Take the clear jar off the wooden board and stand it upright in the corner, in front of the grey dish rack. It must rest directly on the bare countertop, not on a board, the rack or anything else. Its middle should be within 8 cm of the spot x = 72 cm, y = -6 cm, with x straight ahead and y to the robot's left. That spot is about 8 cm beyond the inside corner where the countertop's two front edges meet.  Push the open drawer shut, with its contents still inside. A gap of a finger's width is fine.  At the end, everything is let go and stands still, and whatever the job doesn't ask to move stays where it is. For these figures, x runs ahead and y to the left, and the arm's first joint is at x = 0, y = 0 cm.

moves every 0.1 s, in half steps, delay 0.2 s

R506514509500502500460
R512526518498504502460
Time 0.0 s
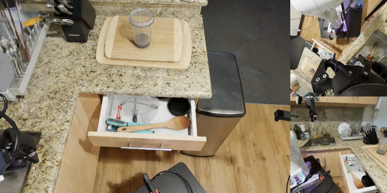C557 R441617282519598504414519453089e524561209

R524552538499510504460
R536572556497514505460
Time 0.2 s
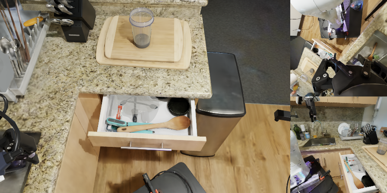C557 R442618282520598504413519454076e524561209

R554598572497520505460
R565616585499522504460
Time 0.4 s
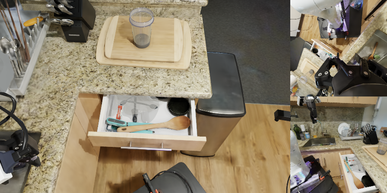C557 R443623285519598502412518456056e523561209

R574630591499524504460
R580638591499524504463
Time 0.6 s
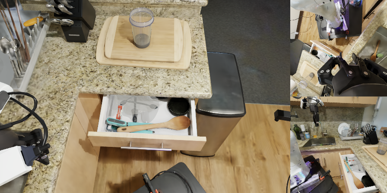C557 R447631291517598500409516462037e523560209

R586640588499524504473
R587640584498524502483
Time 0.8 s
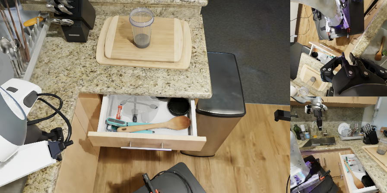C557 R453641298516599498406515468018e521560210

R590638579498524502492
R591638575498524502500
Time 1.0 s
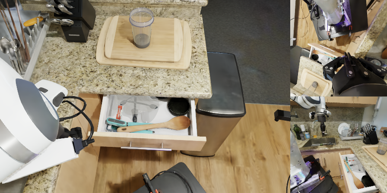C557 R459652304515599497404514475000e518558212

R595638566497524505500
R600640559497524505500
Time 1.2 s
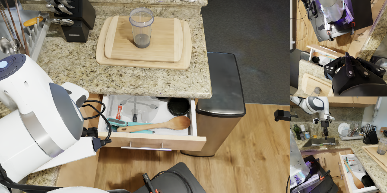C557 R465662310514599496403513481000e514556216

R605642552496522503500
R607644545496522503500
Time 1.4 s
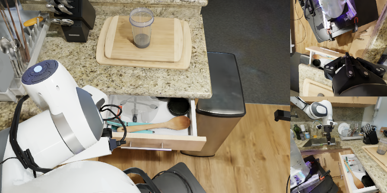C557 R472673314512599494401511488000e511553221

R600650538498520502500
R593656536501520504500
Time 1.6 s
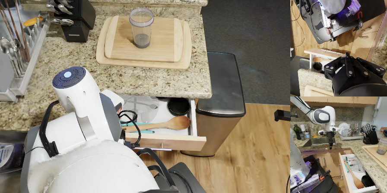C557 R480683317510599494401510495000e507551229

R573666528503514504500
R555674521505510503500
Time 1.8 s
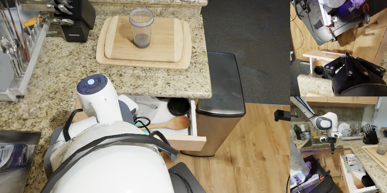C557 R487694320509599494400509500000e504549241

R533664513505506503500
R516654507505506505500
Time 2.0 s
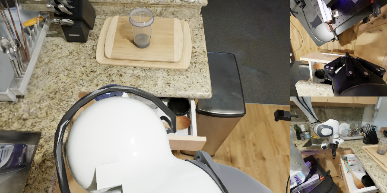C557 R492705322508600497400508503000e502550255

R506622521505504505500
R504594540505504503500
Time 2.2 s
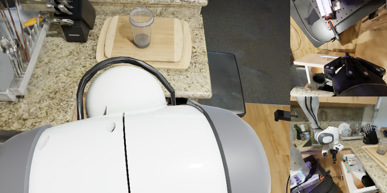C557 R494717321507600498400507504000e500553271

R503558563504502501500
R503532575504502501500
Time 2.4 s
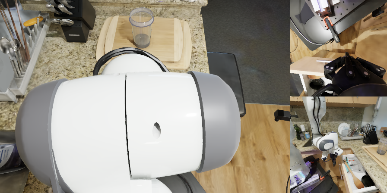C557 R494724322504600499400505505000e499557282

R504516589511502502500
R506506597517502503500
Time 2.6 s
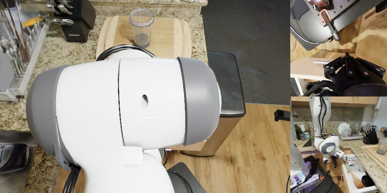C557 R494728326505600500400505505000e498561288

R507504611523500503500
R510504635529500504500
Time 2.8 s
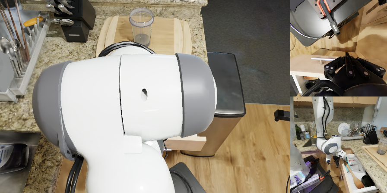C557 R494728331504600502400504505000e498562291

R510504655533498503500
R510504667537498502500
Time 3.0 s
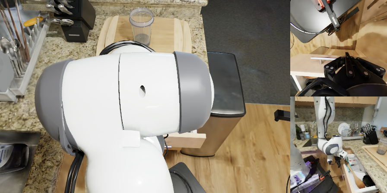C557 R495729337502600508400502506000e497564294

R512504673537498500500
R512504673538498498500
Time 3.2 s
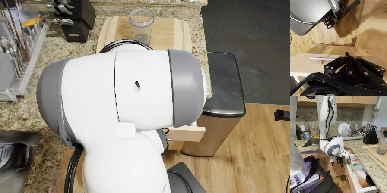C557 R495729346501599516400500506000e495567297

R511504671538500496500
R513504671538498494500
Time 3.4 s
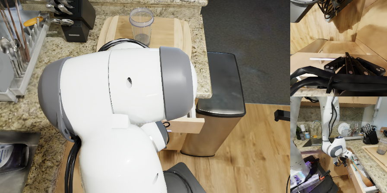C557 R496729356500597524400499506000e493570301

R512504657534498495500
R512504645532496495500
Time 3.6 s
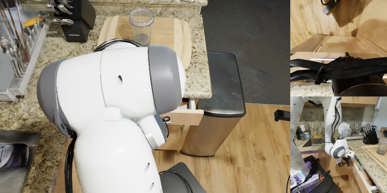C557 R496729366501595532400499507000e490574304

R511502620525496495500
R509500602520498496500
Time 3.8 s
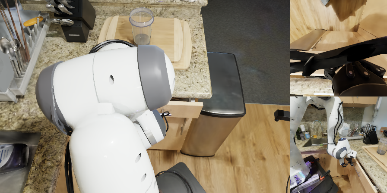C557 R496730375502592538400499506000e487579307

R509498584513498495500
R507496574512498498500
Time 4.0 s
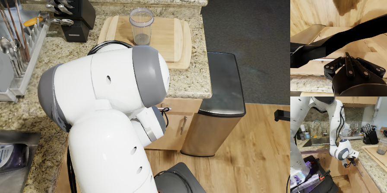C557 R497730382502591542400499506000e486582310

R508492558510498498500
R507492545508498498500
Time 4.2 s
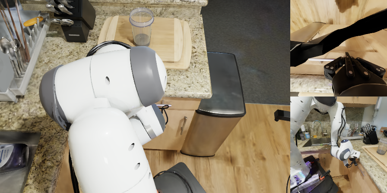C557 R497731385502590544400500506000e486584311

R507490513504500499500
R505490487502500500500
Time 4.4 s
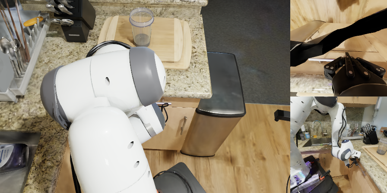C557 R497731387502589545400500505000e485584312

R505490487
R505490487
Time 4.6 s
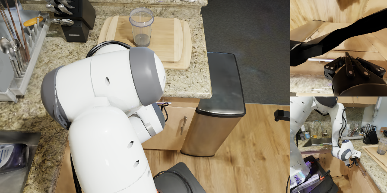C557 R497731387502589545400500505000e485585312

R507490492
R505488497
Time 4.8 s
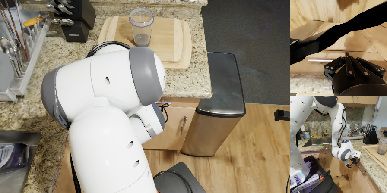C557 R497731386502589545400499505000e485585312

R505488497
R504488497
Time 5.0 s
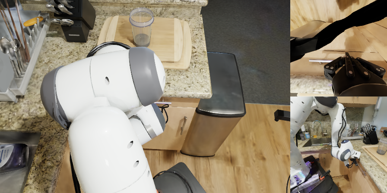C557 R497731386502589545400499506000e485585312

R504490497
R504490499
R506490499
R506490499
R506490499
R504490499
R504490499
R504490497
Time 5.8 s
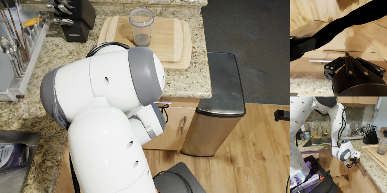C557 R497731386502589545400499506000e485585312

R502490498
R502490498
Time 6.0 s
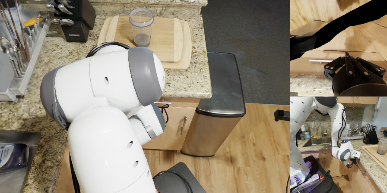C557 R497731385502589545400500506000e485584311

R502488481498500498500
R500486463494500499500
R498480431487500499500
R496470405484500499500
R500436402480498500500
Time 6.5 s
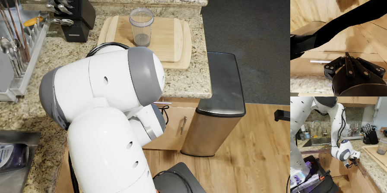C557 R497731382502590544400500506000e485583310

R501402408478498501500
R507356445482498500500
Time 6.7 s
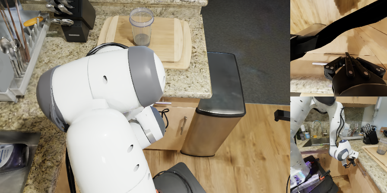C557 R497730376502592540400500506000e486579308

R512320479488500500500
R516308501492500502500
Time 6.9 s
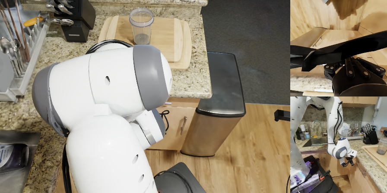C557 R497724371502594535400501506000e490572301

R521344502
R527344504
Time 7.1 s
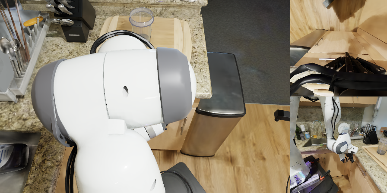C557 R496712372501594533400499506000e497563291

R526344507495496497540
R519330512495496497540
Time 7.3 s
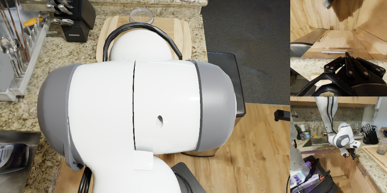C557 R498700374501594533400499507000e503557281

R516318517495494497540
R515308523497494496540
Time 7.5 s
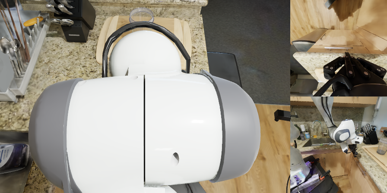C557 R499690375501595532400499506013e503553272

R518310537498494498540
R518316549500494498540
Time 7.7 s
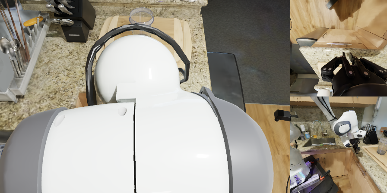C557 R500676377501595531400499505031e501551262

R525340583500494498540
R530366612500496500539
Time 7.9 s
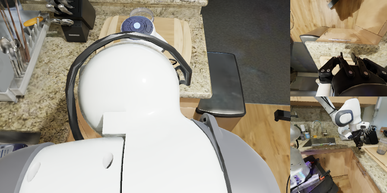C557 R501662380501595532400500503050e501549255

R535406646500496500530
R538438672500496500521
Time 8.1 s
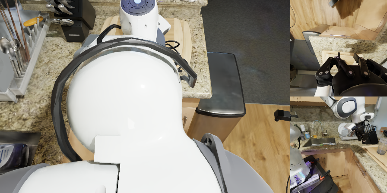C557 R502650386501594533400500502068e501549254

R538474692500496500512
R541498704
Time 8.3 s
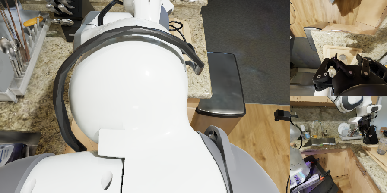C557 R504642395500594535400500501086e502550259

R541512704500496498500
R540514702
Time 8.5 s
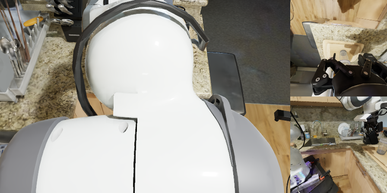C557 R506641408500593536400499500089e504552269

R538510680500496498500
R534506661
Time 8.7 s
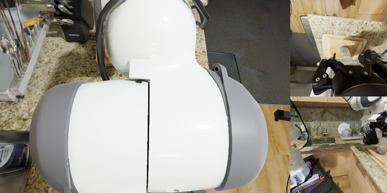C557 R508642421499593537400499500089e506556280

R528502625500498498500
R524500597
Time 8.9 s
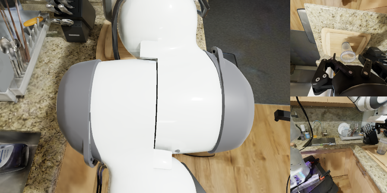C557 R509643432499593537400499499089e507562290

R519498563
R514496540
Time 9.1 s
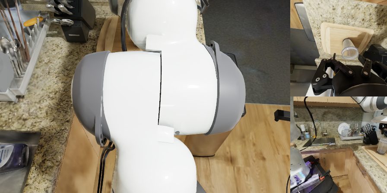C557 R510643439498593538400498498089e508566296

R514496526
R512496516
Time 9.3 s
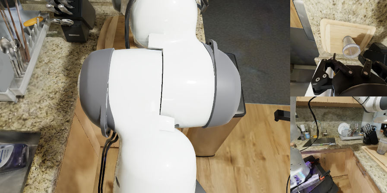C557 R511644442498593538400498498089e509568298

R511496512
R511498512
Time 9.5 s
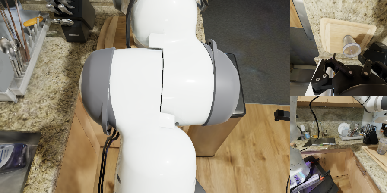C557 R511643442498592538400498498089e509568299

R512500510
R512500510
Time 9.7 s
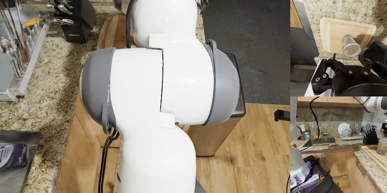C557 R511643443498592538400498498089e509568299

R512500510
R512500510
R512500510
R512500510
R510500510
R508500509
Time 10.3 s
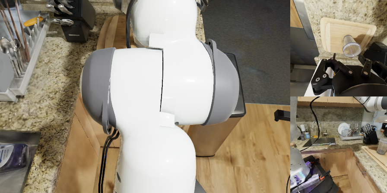C557 R511643443498593537400499498089e509569300

R505500505
hold
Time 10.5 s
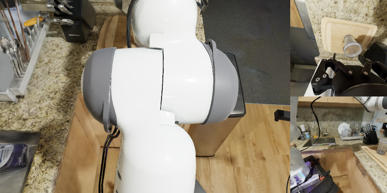C557 R512643444499593537400500498089e509569301

hold
hold
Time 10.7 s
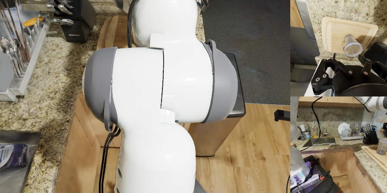C557 R513643444499593537400500498089e509570301

hold
hold
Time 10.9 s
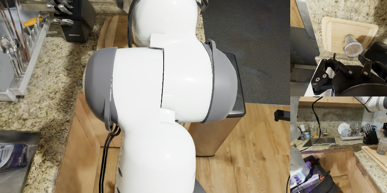C557 R512643444499593537400500498089e509570301

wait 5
R497516507502500500500
R497534515
R497560527504500499474
R498582541506500501474
R498570539506500501478
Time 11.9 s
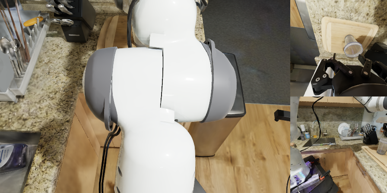C557 R512646445499593536400500498085e509571302

R500568539506500501487
R500558539
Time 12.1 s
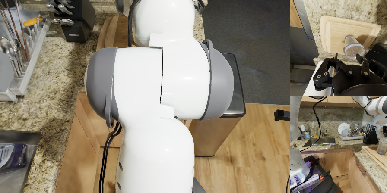C557 R512652447499593537400500498066e509573305

R501546536
R501542536
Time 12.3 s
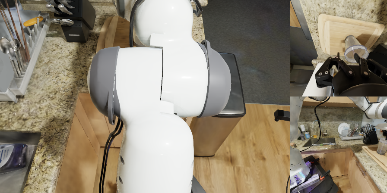C557 R512657448499593537400500497063e509575307

R500526531504502499460
R501514526504502499460
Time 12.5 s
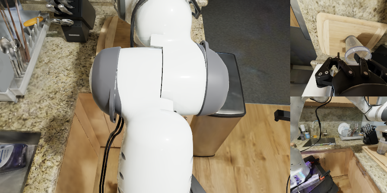C557 R512660449499593537400500497063e509577308

R501504522504502499460
R502500518504500501460
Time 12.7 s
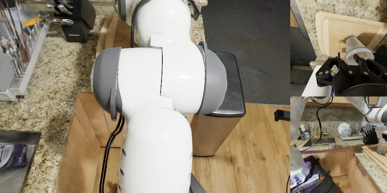C557 R512662450499593537400500498049e509578309

R501500516504500501461
R503502514504500501471
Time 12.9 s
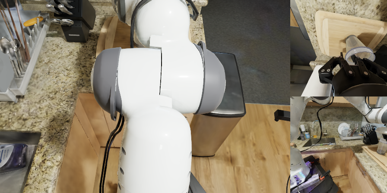C557 R512662451500593537400500498030e509579310

R503502514504500501480
R503504514504500501490
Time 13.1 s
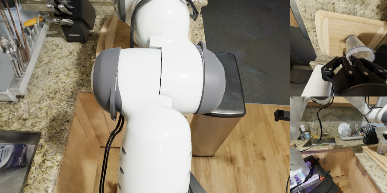C557 R512662451500593537400500498011e509579310

R503504514504500501491
R503504514504500501491
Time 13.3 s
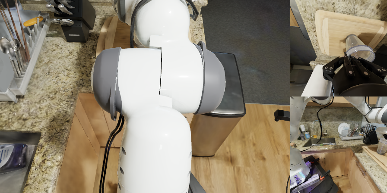C557 R512662451500593537400500498010e509579310

R503504514
R503504514
R502504512
R502504510
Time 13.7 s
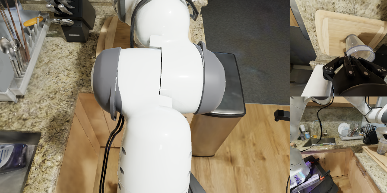C557 R512662451500593538400500498010e509579310

R499484504500500500491
R496464501496500501491
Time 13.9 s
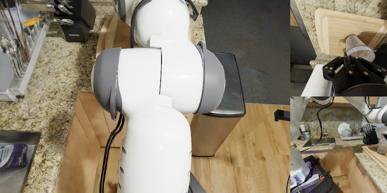C557 R512662452500592539400500498010e509579310

R489452496
R480446490
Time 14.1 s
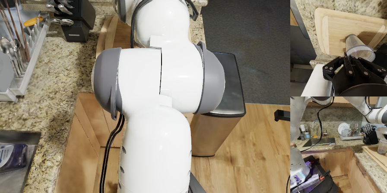C557 R512661452500592539400500498010e509579310

R479458488
R482472483
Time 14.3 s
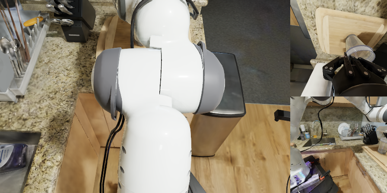C557 R511658453500592539400501498010e509579310

R488482482
R494486483
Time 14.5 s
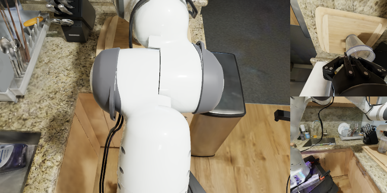C557 R510656453499592539400500497010e509579310

R494486483
R494486483
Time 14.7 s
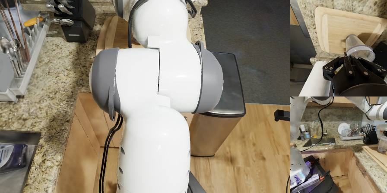C557 R510656453499592539400500497010e508579310

R494486483
R494486483
R494486483
R495486485
R496488489
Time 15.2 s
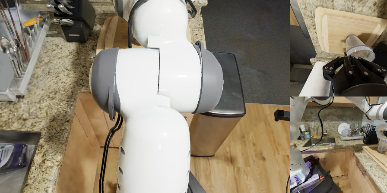C557 R510656453499592538400500498010e508579310

R498494490
R499500494
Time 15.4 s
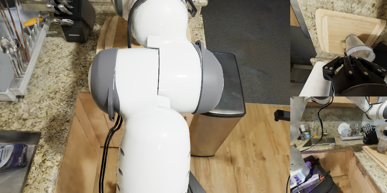C557 R509654452499593537400500498010e508578309

R499506494
R499506496
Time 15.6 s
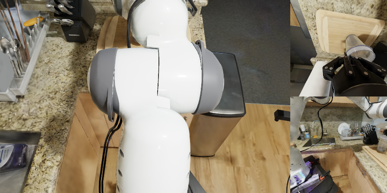C557 R509653452499593537400500498010e508578309

R499506496
R499506496
R499506496
R499506496
R499506496
R499506496
R500504498
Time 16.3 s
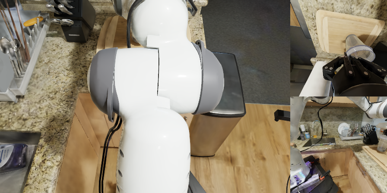C557 R509654451499593537400500498010e508578309

hold
hold
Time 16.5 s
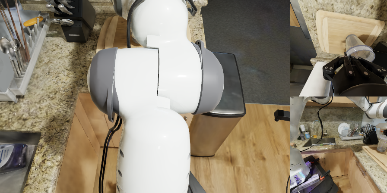C557 R509654451499593537400500498010e508578309

hold
hold
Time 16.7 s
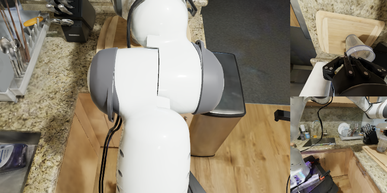C557 R509654451499593537400500498010e508578309

R484498493
R469498486502496500491
R439498472502492500491
R414496461502490500491
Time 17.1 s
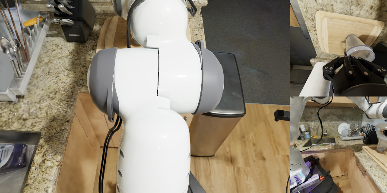C557 R508655450499593536400500497010e508577308

R389496446502486498491
R372496435502486498491
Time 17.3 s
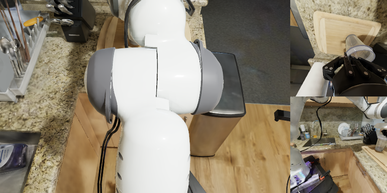C557 R502655449497593536400499495010e506575307

R366496428504484497491
R366496424504484497491
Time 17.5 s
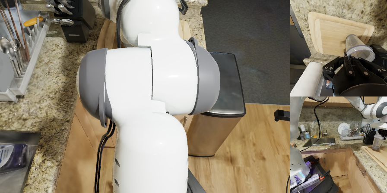C557 R492655445496593536400499491010e504573304

R370496423504484497491
R372496425502484500491
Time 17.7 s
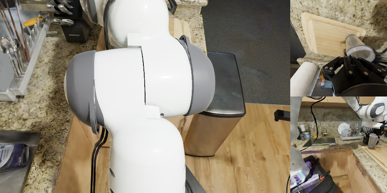C557 R480655440494593536401499486010e501570301

R373496429502484500491
R374496432504484499491
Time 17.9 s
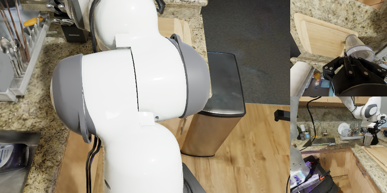C557 R468655434493593536402499481010e498567298

R372496435504484499491
R370496435504484499491
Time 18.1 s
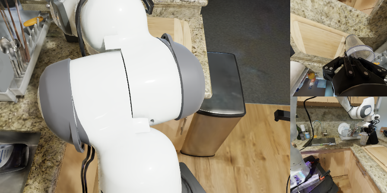C557 R458655428491593535403499477010e496565295

R377502440504486499491
R385508446504486499491
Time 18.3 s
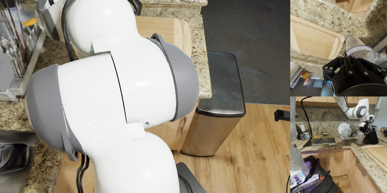C557 R447655423489593535404499472010e493564293

R410528462504490499491
R433546473504492499491
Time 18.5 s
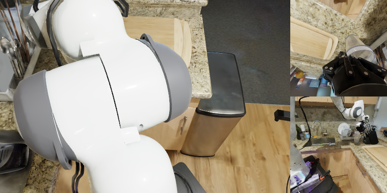C557 R436655417488593534405499468010e491563291

R465562491
R485574505
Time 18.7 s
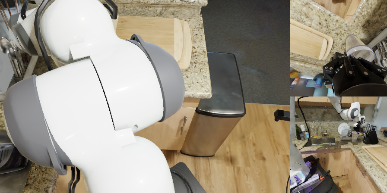C557 R430658413487593534406500466010e489563290

R497566517
R501556522
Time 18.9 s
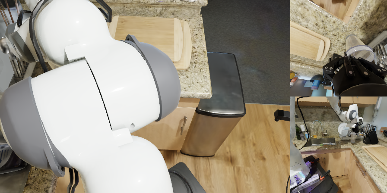C557 R428663411487593534406500465010e488564291

R501542524
R499532523
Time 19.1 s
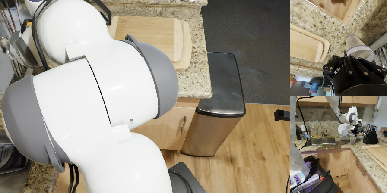C557 R428668411487593534406500465010e488565293

R496520521
R498516519
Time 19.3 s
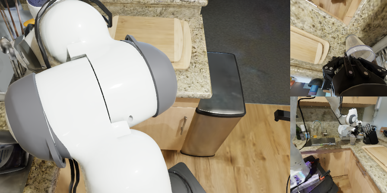C557 R428670412487593534406500465010e488566294

R497516517
R497516517
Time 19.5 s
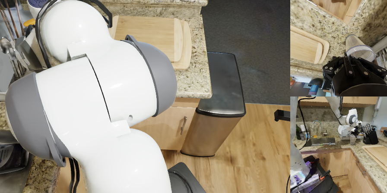C557 R428670412487593534406500465010e488566294

R497516517502500502540
R497516517502500502540
R497516517502500502540
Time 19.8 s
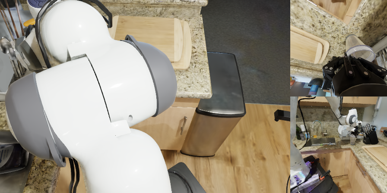C557 R428670412487593535406500465012e488566294

R498514519502500500532
R498512519502500500523
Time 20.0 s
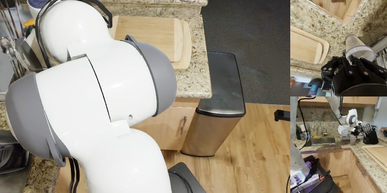C557 R428670412487593534406500465031e488566294

R498510519502500500514
R498510519502500500505
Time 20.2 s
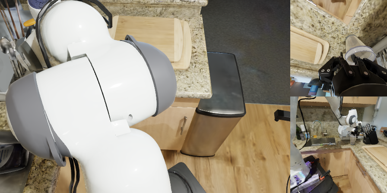C557 R428671412487593534406500465049e488566294

R498510519
R498510519
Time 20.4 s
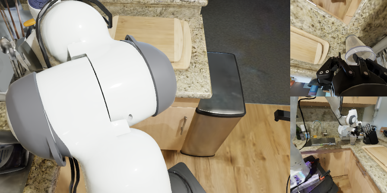C557 R428671412487593534406500465054e488566294

R498510519
R498508519
R495506517
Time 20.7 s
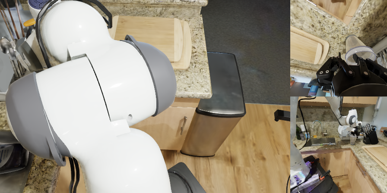C557 R428671412487593534406500465054e488566294

R497502515
R496500511
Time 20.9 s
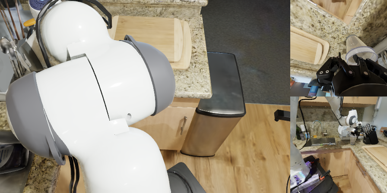C557 R428672413487593535406500465054e487567295

R500480502502500502536
R501464496502500500536
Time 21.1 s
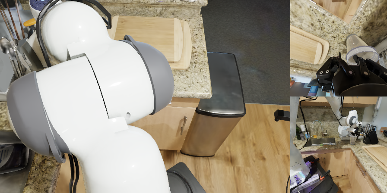C557 R428672413487593535406500465054e487567295

R507432482500500500532
R512404469500500500523
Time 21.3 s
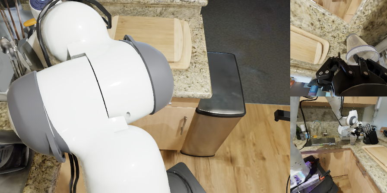C557 R428672414487592536406500465066e487567295

R516388458498500498514
R518382447496500499505
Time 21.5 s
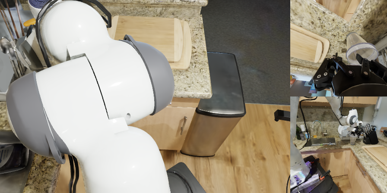C557 R428667415487592537406501465085e488566293

R517406445
R516430448494498499500
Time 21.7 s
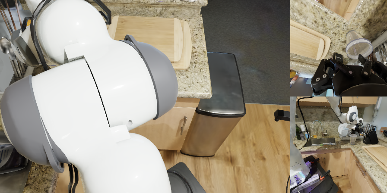C557 R429658414487592538406501466089e488563290

R515464456494496499500
R513488463494496499500
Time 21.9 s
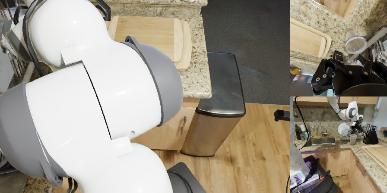C557 R429651412488591538406501467089e489560286

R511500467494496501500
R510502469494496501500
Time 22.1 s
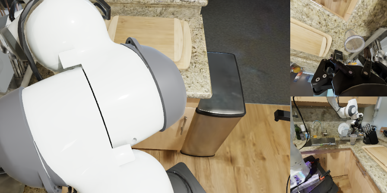C557 R429649411488591539406501467089e490560285

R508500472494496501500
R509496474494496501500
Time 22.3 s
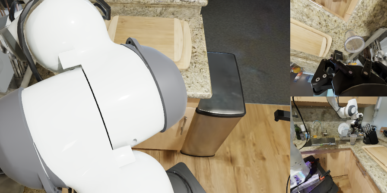C557 R430650410488592538406501467089e490559284

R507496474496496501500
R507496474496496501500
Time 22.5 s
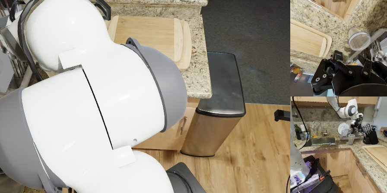C557 R430650410488592538406501467089e490559284

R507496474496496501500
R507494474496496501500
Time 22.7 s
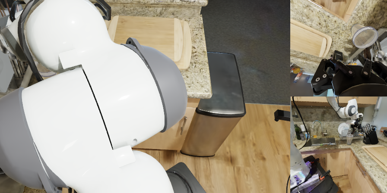C557 R430650410488592538406501467089e490559284

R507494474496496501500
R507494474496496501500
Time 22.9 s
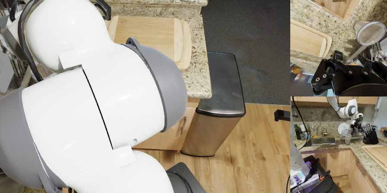C557 R430650410488592538406501467089e490559284

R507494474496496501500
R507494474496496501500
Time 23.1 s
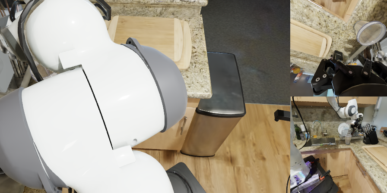C557 R430650410488592538406501467089e490559284

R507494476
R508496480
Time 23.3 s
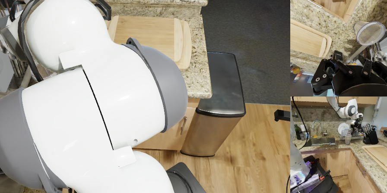C557 R430650409487592537406500466089e490559284

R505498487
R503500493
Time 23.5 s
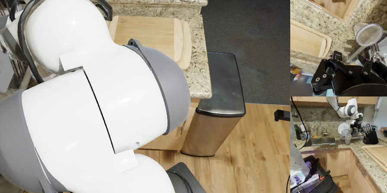C557 R430649408487592537406500465089e491558283

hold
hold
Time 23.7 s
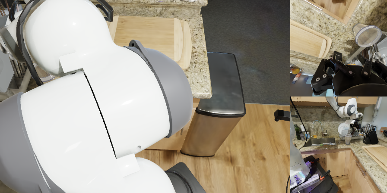C557 R431649407487592536406500465089e491558282

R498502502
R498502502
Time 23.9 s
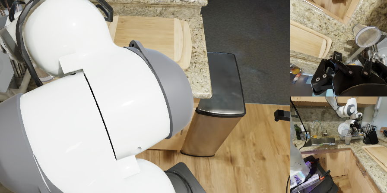C557 R431649406487592536406500465089e491558281

R499502504
R499502504
R499502504
R499502504
R496502503
R493502487
R490504471
R484506442
R479504417
R478502403500502500500
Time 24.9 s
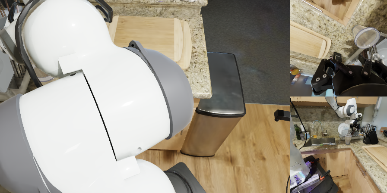C557 R430650404487593535407500464089e491557280

R477500399
R482498416502506502500
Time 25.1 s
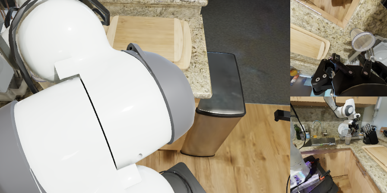C557 R428651397487593534407501463089e491556277

R488498435505506503500
R495496464505506503500
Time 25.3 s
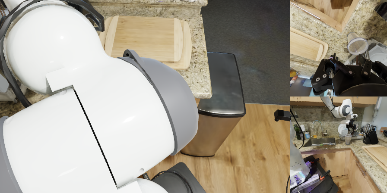C557 R426651390488594533407501463089e491554272

R497496484505506503500
R495496497505506503500
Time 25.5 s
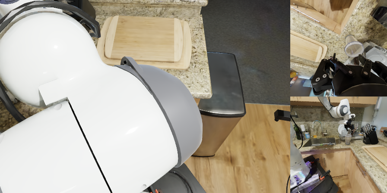C557 R426651386488594533407501463089e492553269

R492496502505504505500
R493496504505504505500
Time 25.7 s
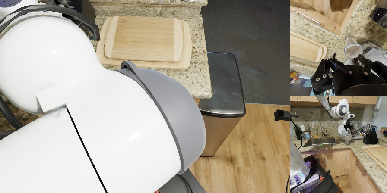C557 R426651385488594533407501463089e492553268

R493494504505504503500
R493494504503504504500
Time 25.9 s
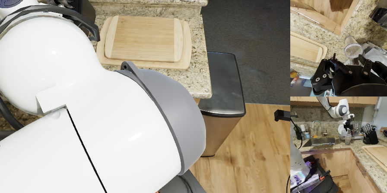C557 R426652385488594533407501463089e492553268

R493492504503504504500
R493492504503504504500
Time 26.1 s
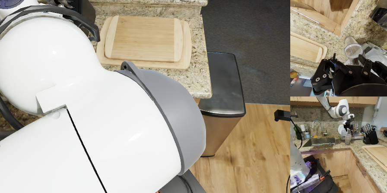C557 R426652385488594533407501463089e492553268

R493492506505504503500
R493492506505504503500
R493494506505504503500
R493494506505504503500
R488510513505504503500
R486526521505504505500
R481552535507504505474
R477576546507504505474
R478568543507504503477
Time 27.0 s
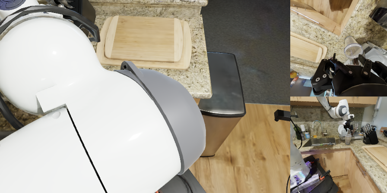C557 R426654385487593534407500463086e491553269

R480566543505504503487
R478560543505504503500
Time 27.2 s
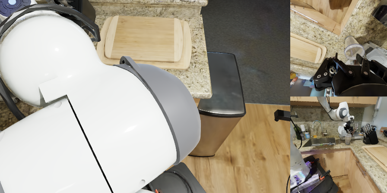C557 R425659387487593534407500464066e491554273

R478548543505504503500
R476542544504502501500
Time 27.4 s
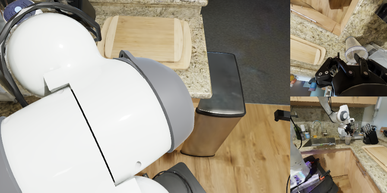C557 R425664388487593534407500464062e490556276

R477528537504502501460
R478514533506502501460
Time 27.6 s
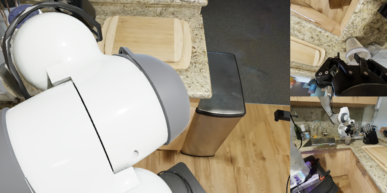C557 R425668389487593534407500464062e489557279

R479506529507504503460
R481500526507504503460
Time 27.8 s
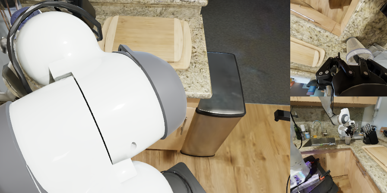C557 R424670390487593534407500463049e489558280

R483500526507504503461
R485502526504504501471
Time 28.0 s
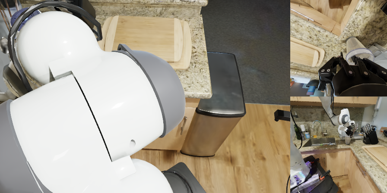C557 R424669390487593534407500464030e489558281

R486502523504502501481
R486502523504502501490
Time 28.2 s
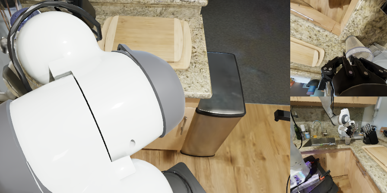C557 R424669391487593534407500464010e489558281

R486502523504502501491
R486502523504502501491
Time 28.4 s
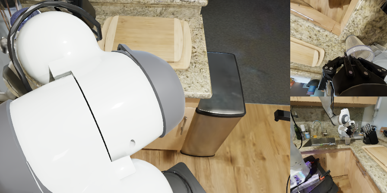C557 R424669391487593534407500464010e489558281

R486502523
R486502521
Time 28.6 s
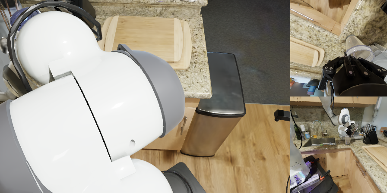C557 R424669391487593535407500464010e489558281

R489502517
R492504510
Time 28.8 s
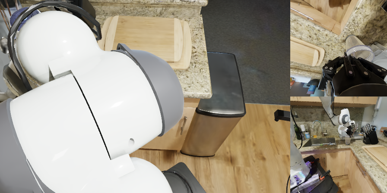C557 R423669392487593536407500464010e488558282

R497484507
R501464504498502498491
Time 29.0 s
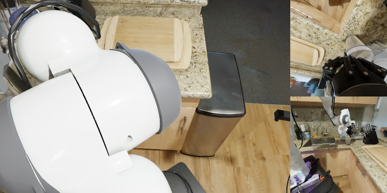C557 R422669393486592536407500465010e488559282

R504452511
R508446517
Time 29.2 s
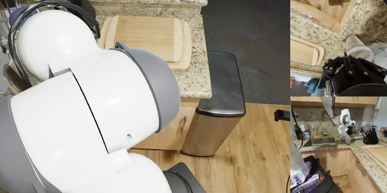C557 R422668394486592537406500465010e488559283

R508456509
R508470500
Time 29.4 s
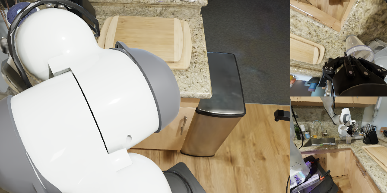C557 R422665396487592537406501466010e488559283

R511484492
R512490487496496499491
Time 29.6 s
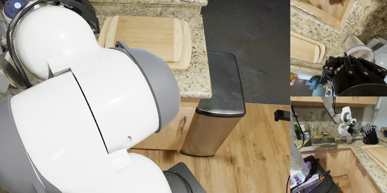C557 R422663398487592537406501466010e488559283

R512490487496496499491
R512490487496496499491
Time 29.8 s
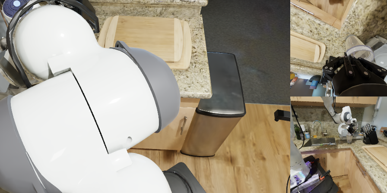C557 R422663398487592537406501466010e488559283

R512490487
R510490488
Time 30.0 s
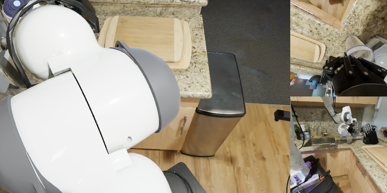C557 R422663398487592537406501466010e488559283

R509490486
R510490488
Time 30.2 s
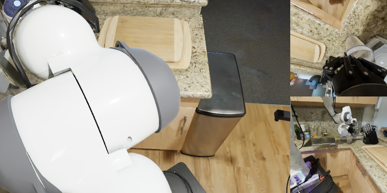C557 R422663398487592537406501466010e488559283

R508488488
R508488488
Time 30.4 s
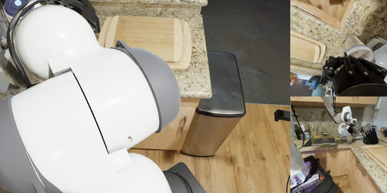C557 R422663398487592536406500465010e488559283

R508488488
R513488505
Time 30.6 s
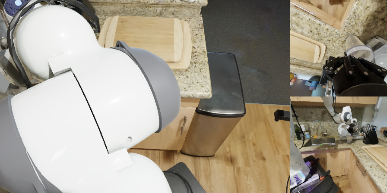C557 R422663398487592536406500465010e488559283

R517488525
R526492558
R528500586
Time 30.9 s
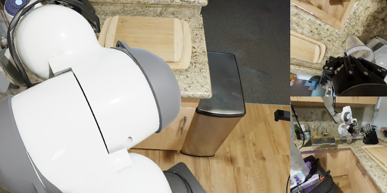C557 R423662399487592536406501465010e488559283

R523522591
R516542587
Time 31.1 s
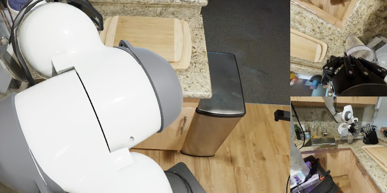C557 R426661403488592536406501465010e489560285

R504552558
R495552534
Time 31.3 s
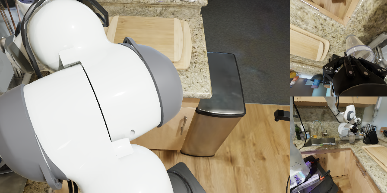C557 R429663410488592536406501465010e489562289

R490542519
R490532512
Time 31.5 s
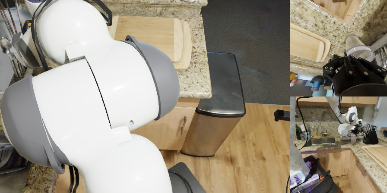C557 R429667412488593535406501466010e488565293

R492518510
R493514508
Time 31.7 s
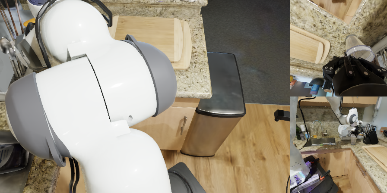C557 R429669413488593534406500466010e488566294

R493514508
R493514508
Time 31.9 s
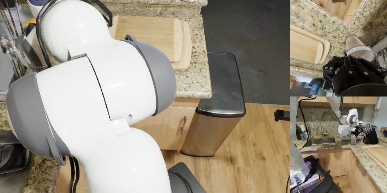C557 R429669413488593535406500466010e488566294

R493514508504498501540
R493514508504498501540
R495514505502498502540
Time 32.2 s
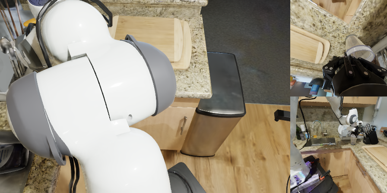C557 R429669413488593535406500466012e488566294

R496514503502498500532
R496510503502498500523
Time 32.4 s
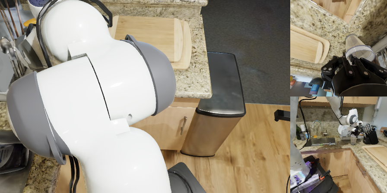C557 R428670413487593535406500465031e488566295

R497510505502498500514
R497508505502498500505
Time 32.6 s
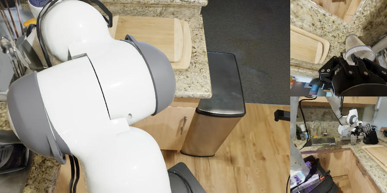C557 R428670413487593535406500465049e488566295

R497508505
R497508505
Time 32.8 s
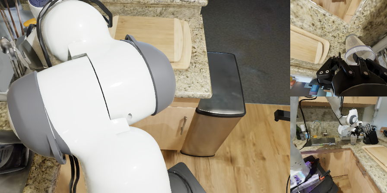C557 R428670413487593535406500465054e488566295

R497508505
R497508505
R497508505
R496508503
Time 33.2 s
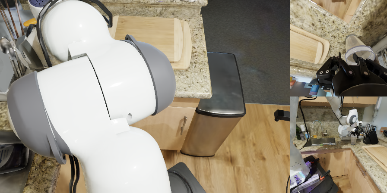C557 R428670413487593535406500465054e488567295

R498504502
R501486496502500500536
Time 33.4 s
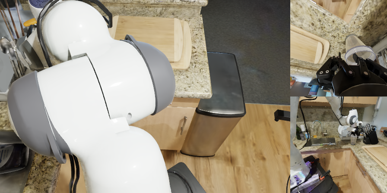C557 R428671414487593535406500465054e488567295

R504466491502500500536
R508434482502500500532
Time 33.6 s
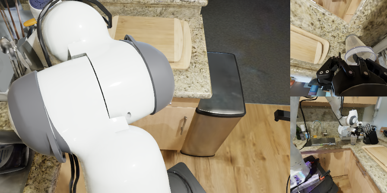C557 R428671414487593535406500465057e487567295

R514404469500500500523
R518388457498500498514
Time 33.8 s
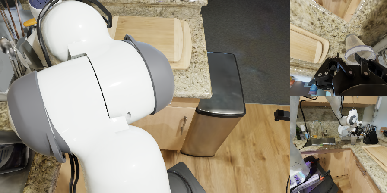C557 R428669414486592536406500465076e488566294

R520384447496502499505
R519406445
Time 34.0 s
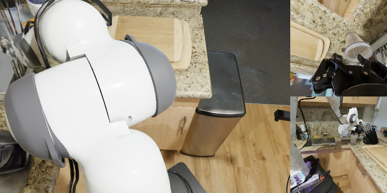C557 R428662414486592538407501465089e488564291

R518432447
R517466454494500499500
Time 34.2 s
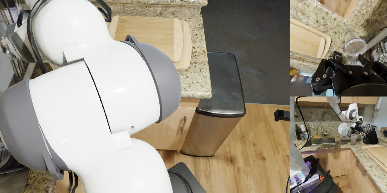C557 R429653413487591538406501465089e489561287

R514488460494500499500
R513500467494500499500
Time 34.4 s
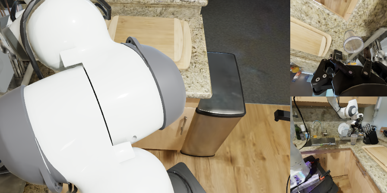C557 R429649411487591539406501465089e490560285

R512504469494500501500
R510502469494500501500
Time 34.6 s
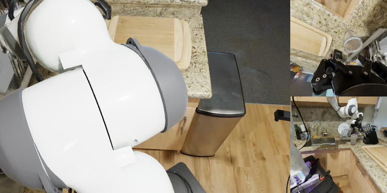C557 R429648411487591538406501465089e490559284

R510500471
R508498472
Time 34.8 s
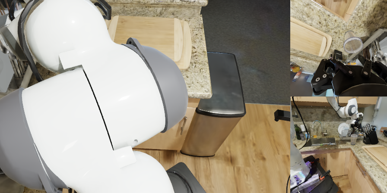C557 R429649411487592538406501465089e490559284

R508498472
R508498472
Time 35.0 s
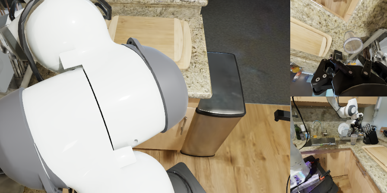C557 R430649410487592538406501465089e490559284

R508498472
R509496476
R508494480
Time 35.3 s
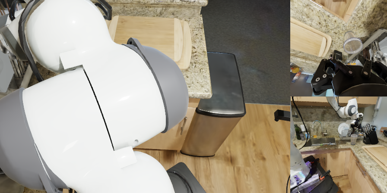C557 R430649409486592537406500465089e490559284

R505496487
R503498493
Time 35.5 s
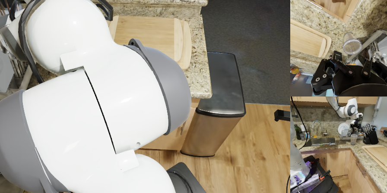C557 R430649408486592537406500465089e491558283

R501500496
hold
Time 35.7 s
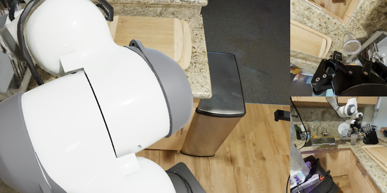C557 R430648407486592537406500465089e491558282

hold
hold
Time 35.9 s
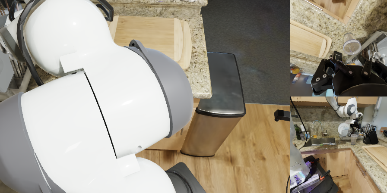C557 R430649407487592536406500465089e491558282

hold
hold
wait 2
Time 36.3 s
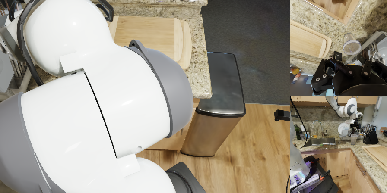C557 R430649407487592536406500465089e491558282

hold
hold
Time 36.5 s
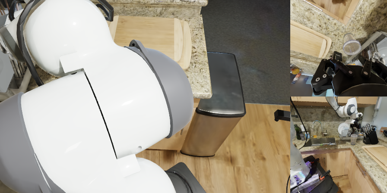C557 R431649407487592536406500465089e491558282

hold
hold
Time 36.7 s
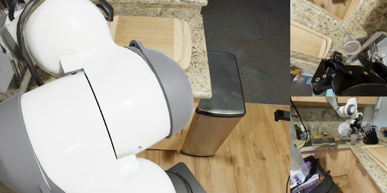C557 R431649407487592536406500465089e491558282

hold
hold
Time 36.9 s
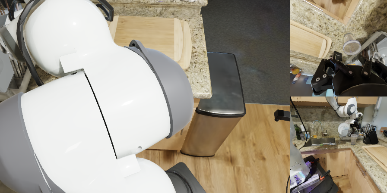C557 R431649407487592536406500465089e491558282

done
